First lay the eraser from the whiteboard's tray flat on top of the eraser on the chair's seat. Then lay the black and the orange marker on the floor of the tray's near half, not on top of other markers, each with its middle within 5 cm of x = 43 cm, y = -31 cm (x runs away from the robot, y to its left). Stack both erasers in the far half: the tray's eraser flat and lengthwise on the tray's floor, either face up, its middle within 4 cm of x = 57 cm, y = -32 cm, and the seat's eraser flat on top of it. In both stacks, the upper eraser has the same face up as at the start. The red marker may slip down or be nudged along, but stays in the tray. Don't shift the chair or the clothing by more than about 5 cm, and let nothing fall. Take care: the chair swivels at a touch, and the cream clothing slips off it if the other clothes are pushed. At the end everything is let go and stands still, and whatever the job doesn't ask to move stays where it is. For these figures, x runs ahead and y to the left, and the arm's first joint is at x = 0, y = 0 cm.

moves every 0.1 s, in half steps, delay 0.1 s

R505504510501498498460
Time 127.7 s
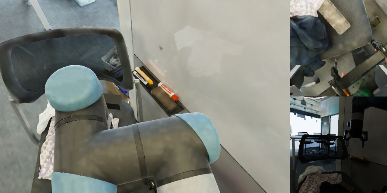C559 R473627286499600497599501489085

R510506518503494499460
R524516545507486497460
R538524568509478494490
R559536604513468489460
R574546632517458487460
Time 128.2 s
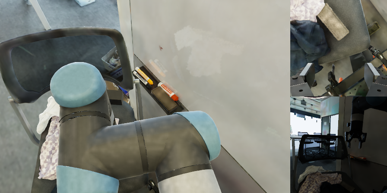C559 R476628291500600500600500494052

R587554653520452486468
R595560668523446486469
R600564675524444484476
R603566677525442482489
R601564676525444482500
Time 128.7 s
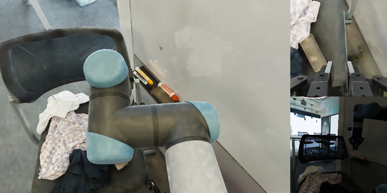C559 R488635315505599512598493518014

R602564672524444484500
R595560660521448485500
R587556649518452485500
R575550630517458487500
R566544615516462489500
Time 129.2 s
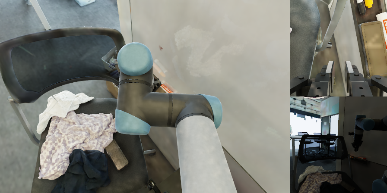C559 R502644340508596526588481543014

R555536594512470491500
R547530580511474493500
R535524558508480495500
R527518544505486496500
R516512528504492498500
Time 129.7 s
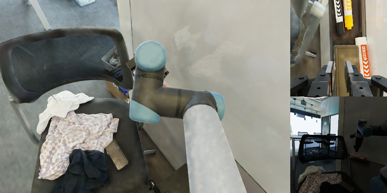C559 R510649355507594534579474556014

R510508515
R505506508
R502504504
R502504501
hold
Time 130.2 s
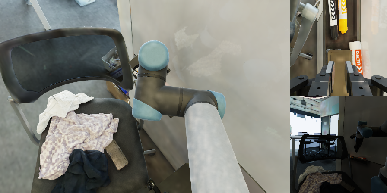C559 R511650357507593536577472557014

hold
R499512509497500498500
R497520520
R492540544491502495500
R486558569486506492500
R487574576486506489500
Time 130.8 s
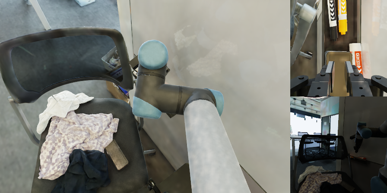C559 R511653361508594533577473557014

R487586576486506489500
R492586556489504491500
R499584537494504494500
R502570520
R504556509
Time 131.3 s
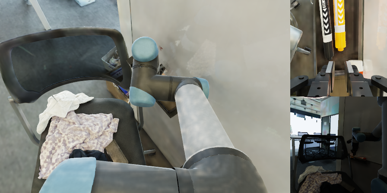C559 R510666370513595527578473557014

R507538497
R510524487
R521512469
R532506454
R540498442
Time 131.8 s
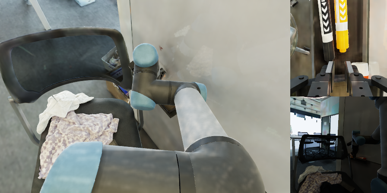C559 R512670369514595527578473556014

R547496435
R542494439
R538494446
R524480461
R511466474
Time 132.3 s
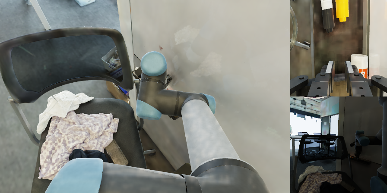C559 R518670360514595527578473556014

R503446480
R497430482
R511434462499500495500
R525442443496502491500
R548456410495504485500
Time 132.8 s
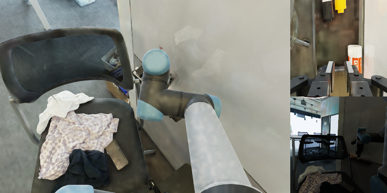C559 R519663357514595527578472556014

R567466382495506481500
R574476370494506480500
R577480366494506480500
R568484380494504482500
R559488395496504484500
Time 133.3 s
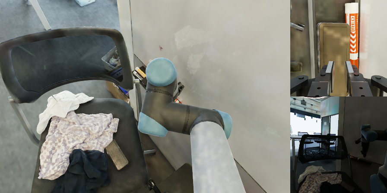C559 R530658339524594524576466555014

R546492420496504488500
R535494439496502491500
R522496460499502495500
R513496475
R507498485
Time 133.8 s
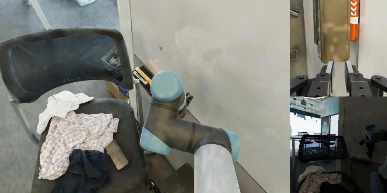C559 R535657329529593522575463555014

R503498490
R501498494
R500498496
hold
hold
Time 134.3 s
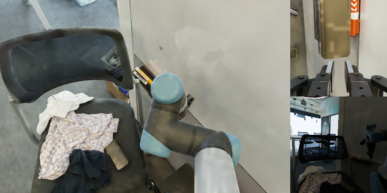C559 R536657328530593522575463555014

hold
hold
hold
R500510504498500499540
R500518507498500499540
R500530512500500500540
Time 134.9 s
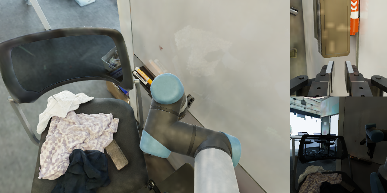C559 R536657328530593522575463555014

R500538516500500500540
R500544519500500500540
R499548521500500500527
R502552520500498500513
R503554518500498500512
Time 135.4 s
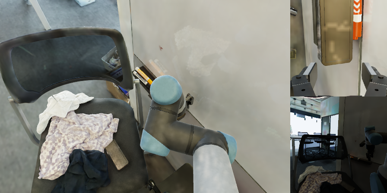C559 R536662330530593522575463555057

R504558516500498500505
R506560513
R507554511
R506546509
R504532505
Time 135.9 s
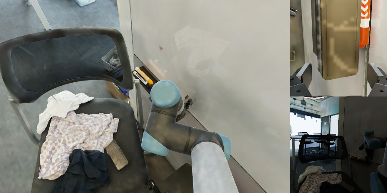C559 R537670332530593522575462555065

R502520504
R501512503
R501508503
R501506503
R501504503
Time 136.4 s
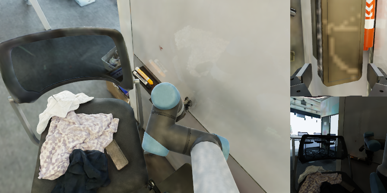C559 R537673333530593522575462555065

hold
hold
hold
hold
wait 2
R500498500500502500460
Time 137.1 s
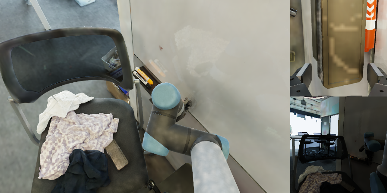C559 R537674333530593522575463555065

R500498500500502500460
R500498500500500500460
hold
R500498500500500500460
R500498500500500500460
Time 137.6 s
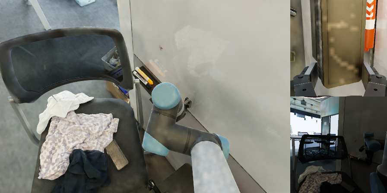C559 R537673333530593522575463555050

R500486500500500500460
R500474500500500500460
R500454500
R500436500
R493434496
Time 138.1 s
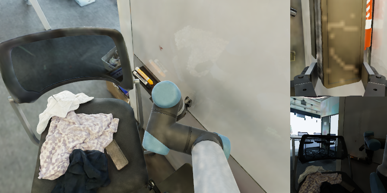C559 R537671333530593522575463555050

R486434489
R459452471
R435468453
R399484427
R369498404
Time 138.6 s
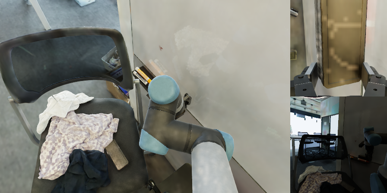C559 R532662329530593522575463555050

R347520386499500497490
R335538374500502496490
R339556376500502493490
R347570382501502491490
R366572393501502491490
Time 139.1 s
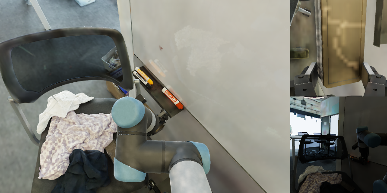C559 R511666314531592522575462555050

R380572404501502491490
R402564419500502493490
R417556433
R440542449
R456532461
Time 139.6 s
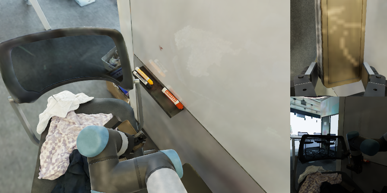C559 R492676300535591521574459554050

R473520474
R484514483
R492508490
R497506493
R499504497
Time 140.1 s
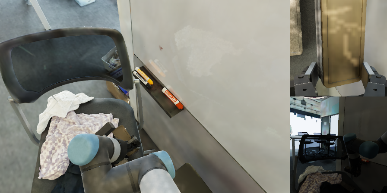C559 R489678298536591521574459554050

R499504497
R501504498
hold
hold
hold
hold
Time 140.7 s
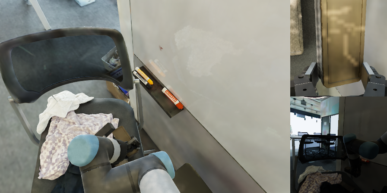C559 R489679297536591521574459554050

hold
R491508495
R486518489
R465544476
R447566463
R442584458
R438594455
R452590464
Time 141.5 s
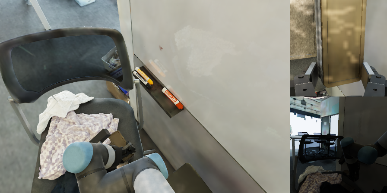C559 R482687293536591521573459554050

R464584474
R478566482
R487552490
R492534493
R497520498
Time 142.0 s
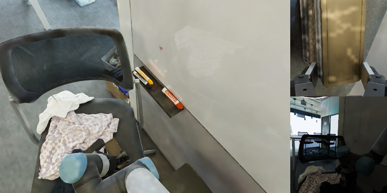C559 R478697290536591521573459554050

R498512499
R498506499
hold
hold
hold
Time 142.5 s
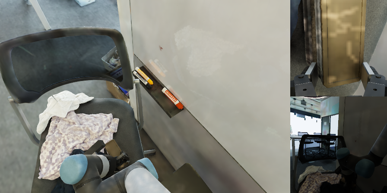C559 R478699289536591521573459554050

hold
hold
hold
hold
hold
R500498500498500499524
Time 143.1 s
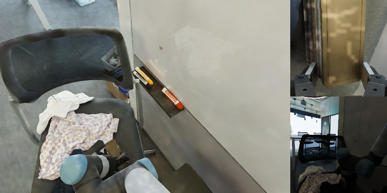C559 R478700289536591521574459554050

R500498500498500499524
R500498500498500499524
R501498503500500500524
R496490502500500500523
R493482500500500500508
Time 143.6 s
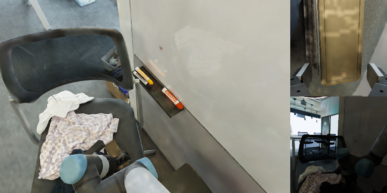C559 R478699289536591520573459554073

R487466494
R480450490
R477446488
R477444488
R480454490
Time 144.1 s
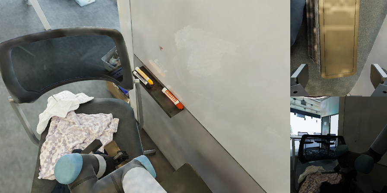C559 R476694288536591520573459554073

R485464493
R491476495
R495486497
R497492498
R497496501
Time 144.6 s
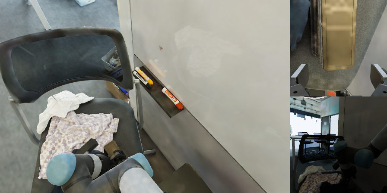C559 R474689287537591520573459554073

hold
hold
hold
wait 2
R504492505502500504460
R508484510503498507460
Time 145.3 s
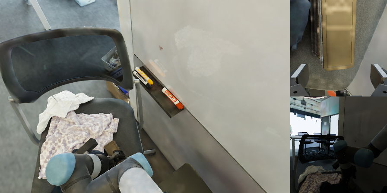C559 R474689287536591520573459554073

R524462526508496517460
R537442539510492525490
R557414560517488538460
R573392577519484549462
R587382600525482555476
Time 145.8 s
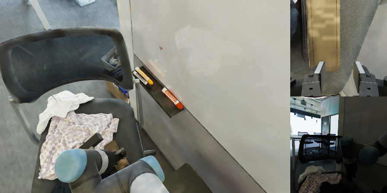C559 R478680293523594526576466555033

R599380619530482558476
R604396640537484555483
R611412656541486553495
R613432669544488548500
R615448677544490543500
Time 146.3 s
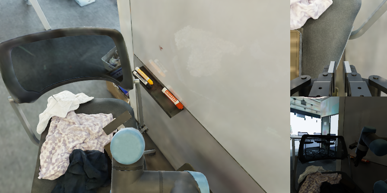C559 R491666311495592540580479557010

R614460682543492540500
R614468682543494538500
R599476677539494533500
R582484669533496530500
R554496654526496523500
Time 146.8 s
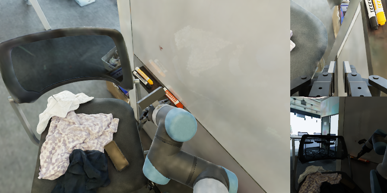C559 R508659341474576559581485556010

R530504640518498516500
R508512617512498512500
R494516599506498506500
R488516574
R486514554
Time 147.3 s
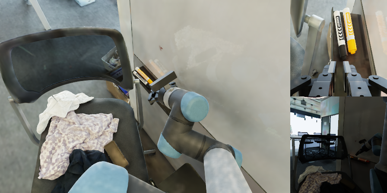C559 R511659358468569565582486556010

R491510534
R495508520
R498506511
R500504504
R499504502
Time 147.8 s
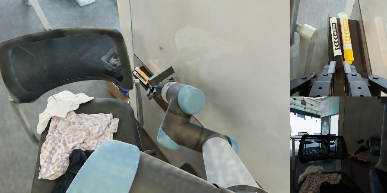C559 R510660364467569565582486556010

hold
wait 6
R496504507
R493510515
R483522532504498498500
R476532544504496498500
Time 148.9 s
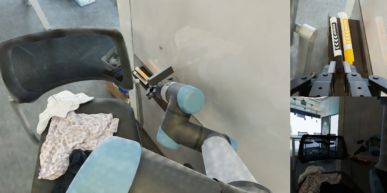C559 R510661364467569565582486556010

R472538551505494496500
R469542551505494496500
R475538541502494497500
R480536532
R487528522
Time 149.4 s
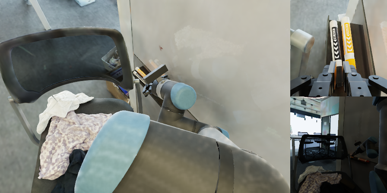C559 R506667371467568565580483558010

R491524515
R494516510
R497510505
R498506503
hold
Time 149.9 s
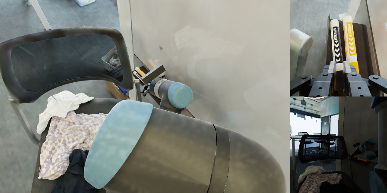C559 R504670373467569565579483559010

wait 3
R503504495
R506506490
R522504467
R538504446
R553504424
R564504410
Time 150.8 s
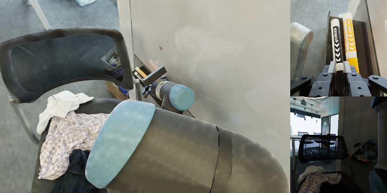C559 R506670371467568565579483559010

R569504402
R571504398
R572504396
R572504396
R566504402
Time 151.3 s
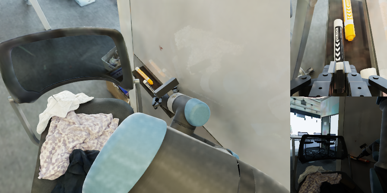C559 R517670357467568565579482559010

R561504411
R546504428
R536502445
R522482464
R512462477
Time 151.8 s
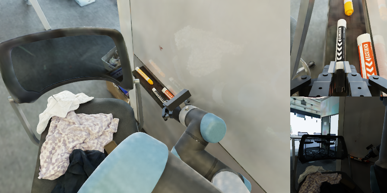C559 R525670346467568565579482559010

R495454501503506502500
R482452522507512504500
R461460556515522509500
R442466584521530515500
R432474601525534517500
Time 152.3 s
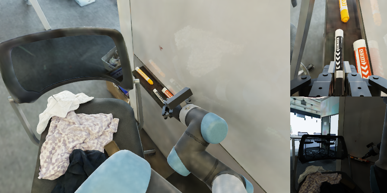C559 R524665347469566568582483555010

R426478607526536518500
R429482597525534517500
R436486585521530515500
R451488566516522512500
R463490550513516510500
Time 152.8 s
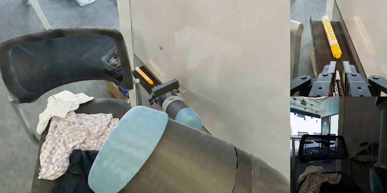C559 R513662363477554581592485536010

R477494530508510507500
R487496518505506503500
R494496510
R497498505
hold
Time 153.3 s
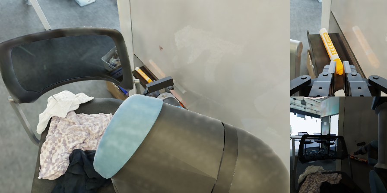C559 R510661367480551583594486531010

hold
hold
hold
hold
R500504507500500500514
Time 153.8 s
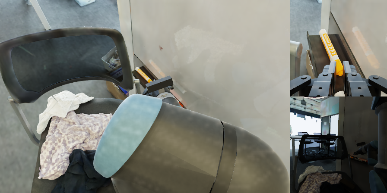C559 R510661367480551584594486531010

R498510515501500498514
R496524533500500496514
R494534548502500492514
R493542554502500492505
R490544555502500492500
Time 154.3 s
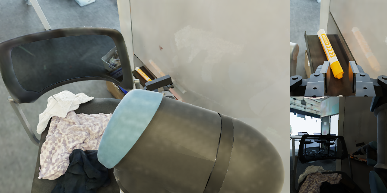C559 R510664371481551584594484531024

R489542545501500494500
R489538533
R490532524
R492526516
R494518510
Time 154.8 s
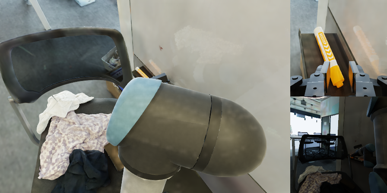C559 R508669377482551584593481531024

R497512505
R498506503
hold
hold
hold
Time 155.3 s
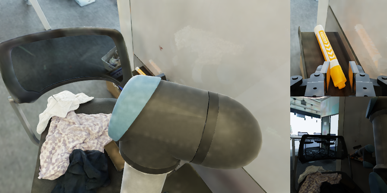C559 R508671378482551584593481531024

hold
R500500500500500500476
R500500500500500500476
R500500500500500500476
hold
R502490492500500500484
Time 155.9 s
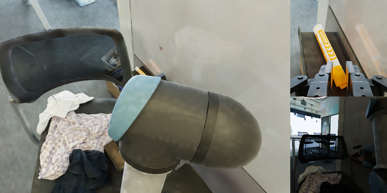C559 R508671378482551584593481531016

R504478486500500500484
R513468471501500498484
R521460457
R545466426506502494490
R565474404508504491490
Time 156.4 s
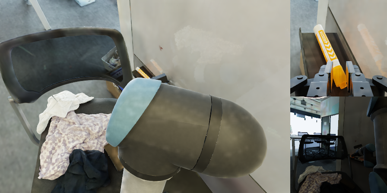C559 R510668374483551584593481531016

R585482379511504486490
R600488362515506483490
R599490364515506483490
R594492368515506483490
R580492387511504486490
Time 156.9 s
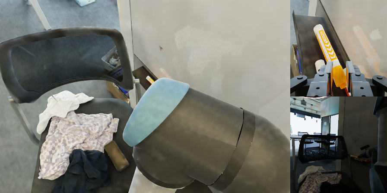C559 R522666358488547587592473527016

R568492403510504487490
R551494428508502491490
R538494446507502492490
R524496465
R513496478
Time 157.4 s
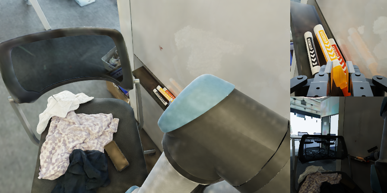C559 R532666344492543590591466524016

R506498487
R502498492
R500498496
hold
hold
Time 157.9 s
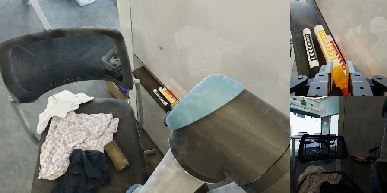C559 R533665342493543590591465524015

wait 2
R503502499493502508490
R504504498489504514490
R507510497484506523490
R508516495478508529490
R508520495483506525490
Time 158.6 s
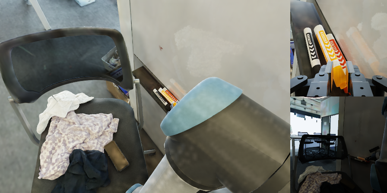C559 R533666342492546589593471524012

R507522497487504518490
R505518499492502509500
R504512500497502505500
R500500500500500500500
R500500500
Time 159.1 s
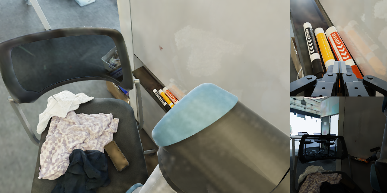C559 R534668341489550586595480523001

hold
hold
hold
hold
hold
R497492501496502500523
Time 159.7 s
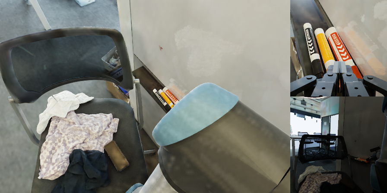C559 R534668341489550586595480524001

R496480500491502499523
R485466493483502497523
R477454488475500494523
R457460471467494489513
R438468455461488483500
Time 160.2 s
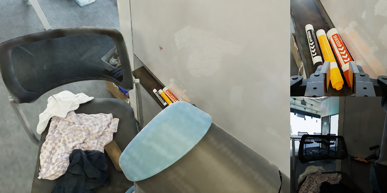C559 R532665340490555583595480524024

R416478435452480478500
R399486420445474476500
R381496400439472473500
R371504384436472471500
R362522365439476470500
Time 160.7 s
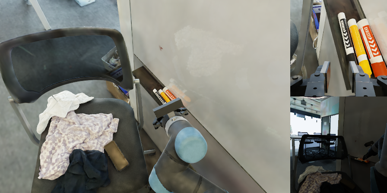C559 R518663330490578562589479541023

R359536351442480469500
R361554343450486470500
R366566339457492471500
R376570345464496474500
R387572352469498474500
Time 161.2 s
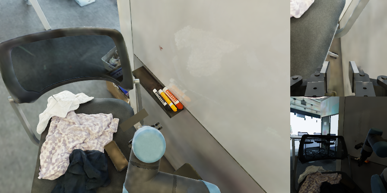C559 R496670307498593537582480554023

R401566367474500477500
R412562379477500479500
R427552400482500484500
R440544414485500486500
R455534435487500490500
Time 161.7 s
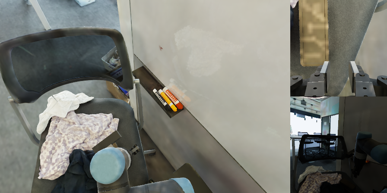C559 R482679289508596526580478557023

R466526451491502492500
R479516469494502494500
R487508483
R494504491
R498500496
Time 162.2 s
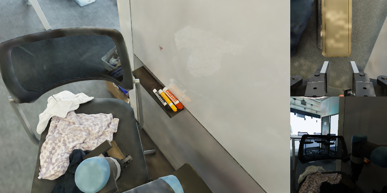C559 R478683283511597522579478557023

hold
hold
hold
hold
R500506504500498504540
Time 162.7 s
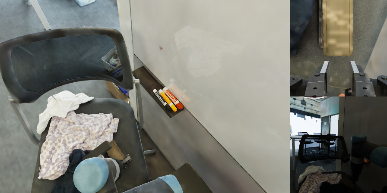C559 R478683283512597522579478557023

R500514507502498508540
R501526510502498515540
R503538511502498520540
R503546514503498523538
R503552514502498524523
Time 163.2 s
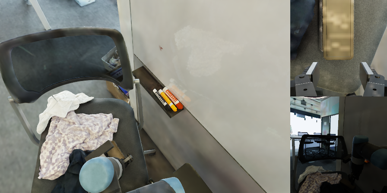C559 R478686285505597523580482557063

R503554514502498524509
R502556513503498523508
R502556513501498517500
R499558513501498510500
R498548511500498507500
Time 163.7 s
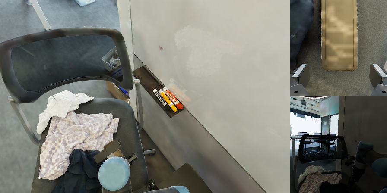C559 R478693287495597524581490558072

R499540506
R498528503
R500518500
R501510498
R501506498
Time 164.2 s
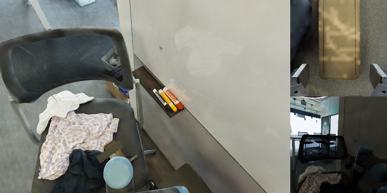C559 R478698288493597524581492558072

R499504497
hold
hold
hold
hold
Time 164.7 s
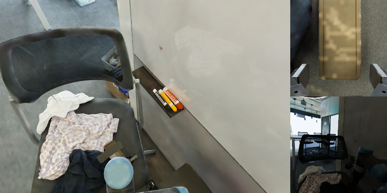C559 R478699288493597524581492558072

hold
hold
R502498501501500498460
R502498501501500498460
R502498501501500498460
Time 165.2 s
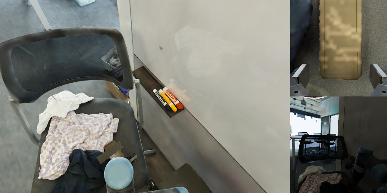C559 R478699288493597524581492558072

hold
R503488495500500500460
R508476491500500500460
R511450490500500500460
R515426490500500500460
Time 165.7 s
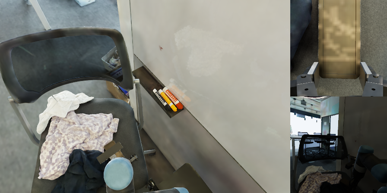C559 R479697287493597524581491558045

R525404506500500500460
R534388521
R554384549
R573382572
R595378598
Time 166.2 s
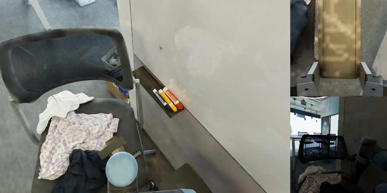C559 R483684289494597524581491558045

R610374616
R624382634504500498490
R633392646506500494490
R640416658512500488490
R645438665515498483490
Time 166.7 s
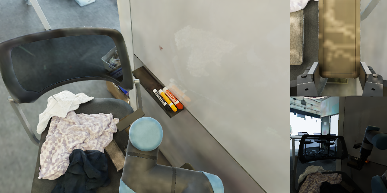C559 R501665310495597526581489558045

R639462664519498481490
R634478661521498477490
R611490652520498479490
R589498643516498482490
R558502624513500487490
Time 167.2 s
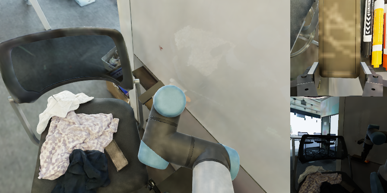C559 R519660331504594534578476558045

R531504610508500491490
R514504585506500494490
R501504564
R498502541
R497502524
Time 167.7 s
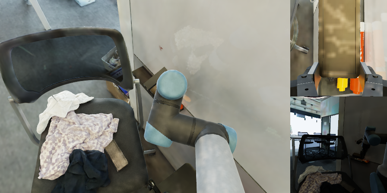C559 R524661346508592538577470556045

R499500513
R499500509
R500500504
R500500504
hold
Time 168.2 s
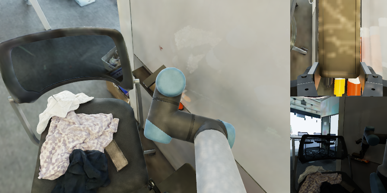C559 R524661348508592538577470556045

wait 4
R495502509
R488502516
R470506542
R453508565
R440510587
R430512600
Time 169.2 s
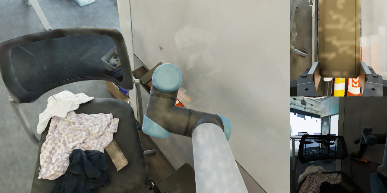C559 R520662354508592538577470556045

R431516598
R435518592
R451528573
R464538555
R477538538
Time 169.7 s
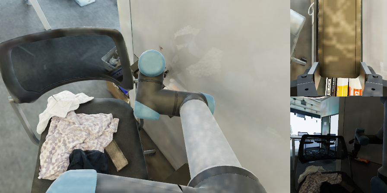C559 R511664367508592538577470556045

R487536522
R493526512
R497516505
R498508503
R499504502
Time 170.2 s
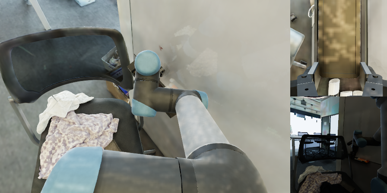C559 R509668371508592538577470556045

hold
hold
hold
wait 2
R501498498500500500514
R501498498500500500511
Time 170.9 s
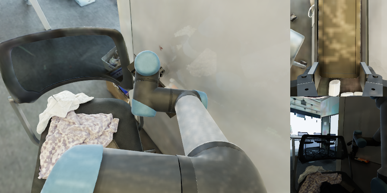C559 R509669371508592538577470556045

R501498498500500500511
R501500498500500500511
R502488492500500500511
R502476485
R509462466
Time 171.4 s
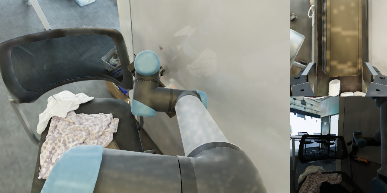C559 R509668371508592538577469556056

R517452449
R535450419
R551450393
R550458364
R542466343
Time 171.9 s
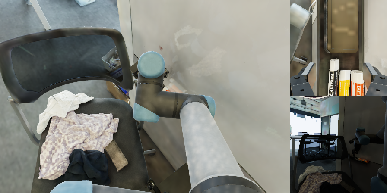C559 R514661360509592538577469556056

R517480333
R496492329
R468510317
R448524305497500501500
R425548304492502502500
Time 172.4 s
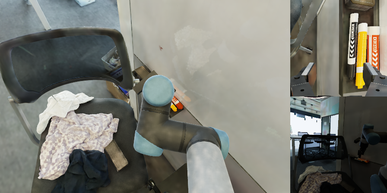C559 R515658337509592538577469556056

R406568305489502503500
R389594320485504502500
R376612334480504502500
R375620352478506501500
R377622364478506501500
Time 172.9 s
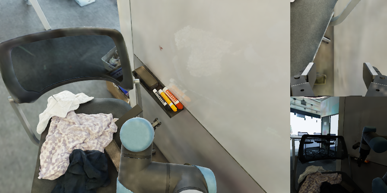C559 R498670307508595532578474557056

R388612380481506500500
R398604394482504499500
R414588410484504500500
R428574426487502499500
R447556444490502501500
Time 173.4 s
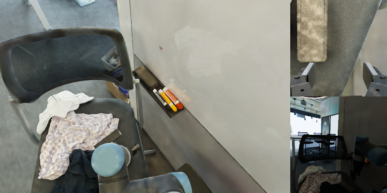C559 R483684292508597523579479557056

R460542457493502500500
R474528473
R485518482
R493510489
R497506493
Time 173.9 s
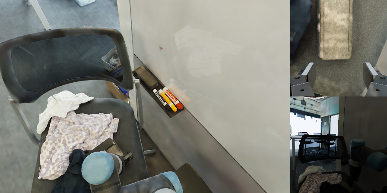C559 R477690287508598520580482557056

R500504496
R499504497
R501504498
hold
hold
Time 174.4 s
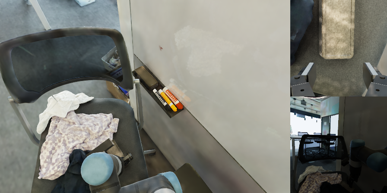C559 R477691286509598519580482557056

hold
hold
hold
R499506502502500501519
R498516503505500503519
R498528508508500507519
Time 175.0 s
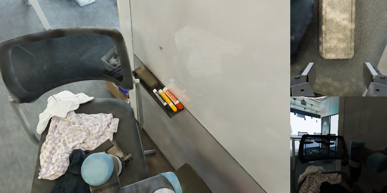C559 R477691286508598519580482557056

R497538510511498509519
R495546511512498512510
R495550511512498512500
R495552511512500512500
R495554511510500511500
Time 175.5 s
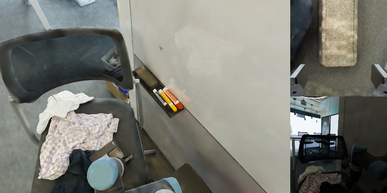C559 R477698288503597525581482557075

R497554512506500509500
R498554515504500505500
R499544513
R498536511
R499524506
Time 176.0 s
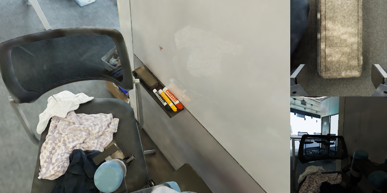C559 R477705290501596528581483556075

R498514503
R498508503
R499504502
hold
hold
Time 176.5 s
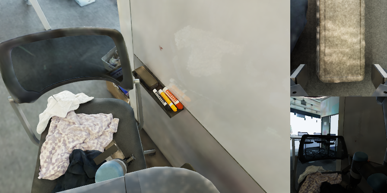C559 R476707290501596528581483556075

hold
hold
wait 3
R499498502500500500460
R499498502500500500460
R500498500500500500460
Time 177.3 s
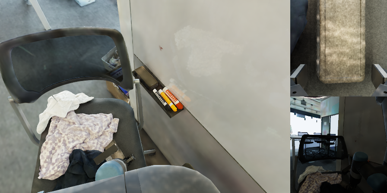C559 R476707290500596528581483556075

R500500500
R505488496500500500460
R508476491500500500460
R513446489500500500460
R516422489500500500460
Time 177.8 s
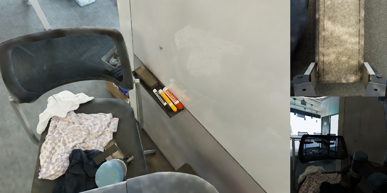C559 R477705290500596528581483556051

R529394506500500500460
R540374522
R560356551
R579344574
R594334592
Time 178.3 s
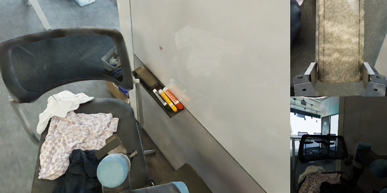C559 R483688294500596528581483556051

R604330603
R617336616504500498490
R625346625506498494490
R639374638513498487490
R647402650517496480490
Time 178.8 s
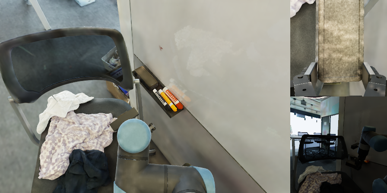C559 R497666309501596529581482556051

R649436651522494476490
R647464650524494472490
R627482645523494474490
R606494637520496475490
R571500622516498482490
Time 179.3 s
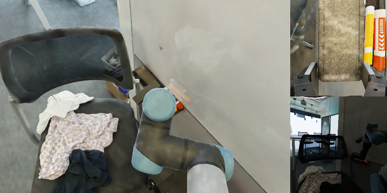C559 R518656332511591539576467555051

R541504609511498486490
R518506586505500491490
R504506566
R498504541
R497504524
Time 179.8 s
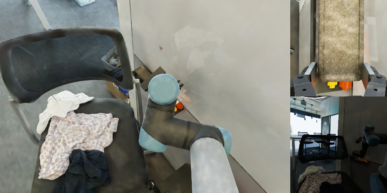C559 R525656347517588544573459554051

R499502513
R499502506
R500502504
hold
hold
hold
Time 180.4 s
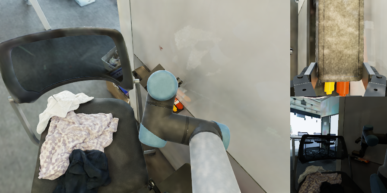C559 R524656349517588544573459554051

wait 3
R491500511
R484500523
R463502553499498502490
R444504581498498503490
R431506598
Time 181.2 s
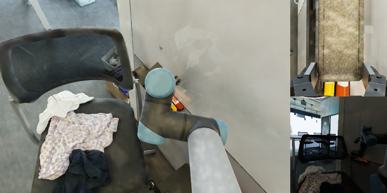C559 R522656352517588544573459554051

R423506608495498504490
R431514598495500504490
R441520586
R458526561
R473528540
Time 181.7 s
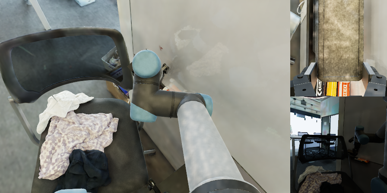C559 R512658367515589543574461555051

R485522524
R493516512
R497508505
R499504502
hold
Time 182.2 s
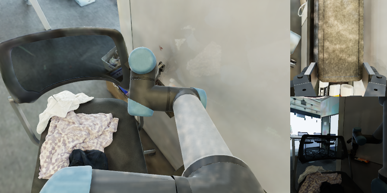C559 R510661371515589542574462555051

hold
hold
R500500500500500500514
R500500500500500500511
R500500500500500500511
R500500500500500500511
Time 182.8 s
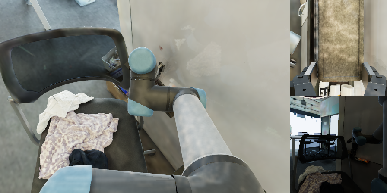C559 R510661371515589542574462555051

R501490494500500500511
R500480488
R508466472
R514452454
R530450427
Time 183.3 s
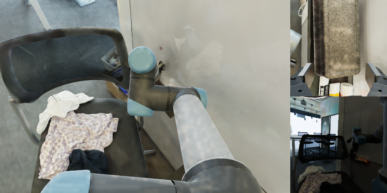C559 R510659370515589542574461555062

R545450406
R546452378
R545454357
R519458341
R496464334
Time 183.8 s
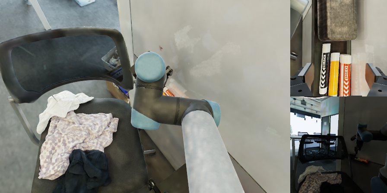C559 R516651355515589542574461555062

R476472343
R464478354
R463484377
R464488394
R472492420
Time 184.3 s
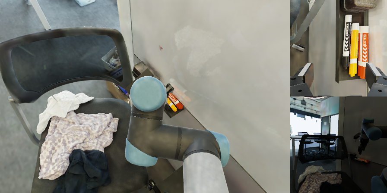C559 R512646332515589543574461555062

R478496440
R486498461
R492500474
R495502485
R497502489
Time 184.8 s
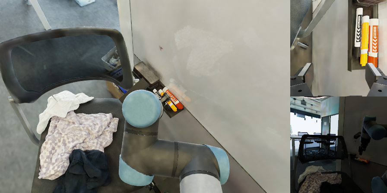C559 R510645325515589543574461555062

R500504493
R499504495
R500504496
R499502497
hold
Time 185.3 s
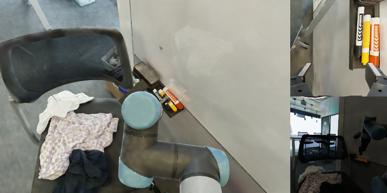C559 R510645324515589542574461555062

hold
hold
hold
hold
hold
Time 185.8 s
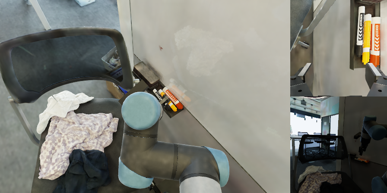C559 R510645324515589542574462555062

hold
hold
hold
hold
hold
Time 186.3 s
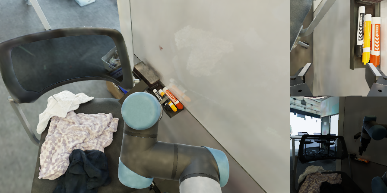C559 R510645324515589542574462555062

hold
hold
hold
hold
hold
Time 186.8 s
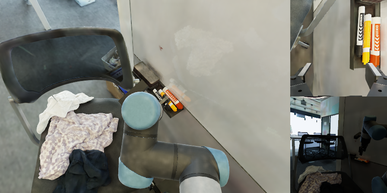C559 R510645324515589542574462555062

done
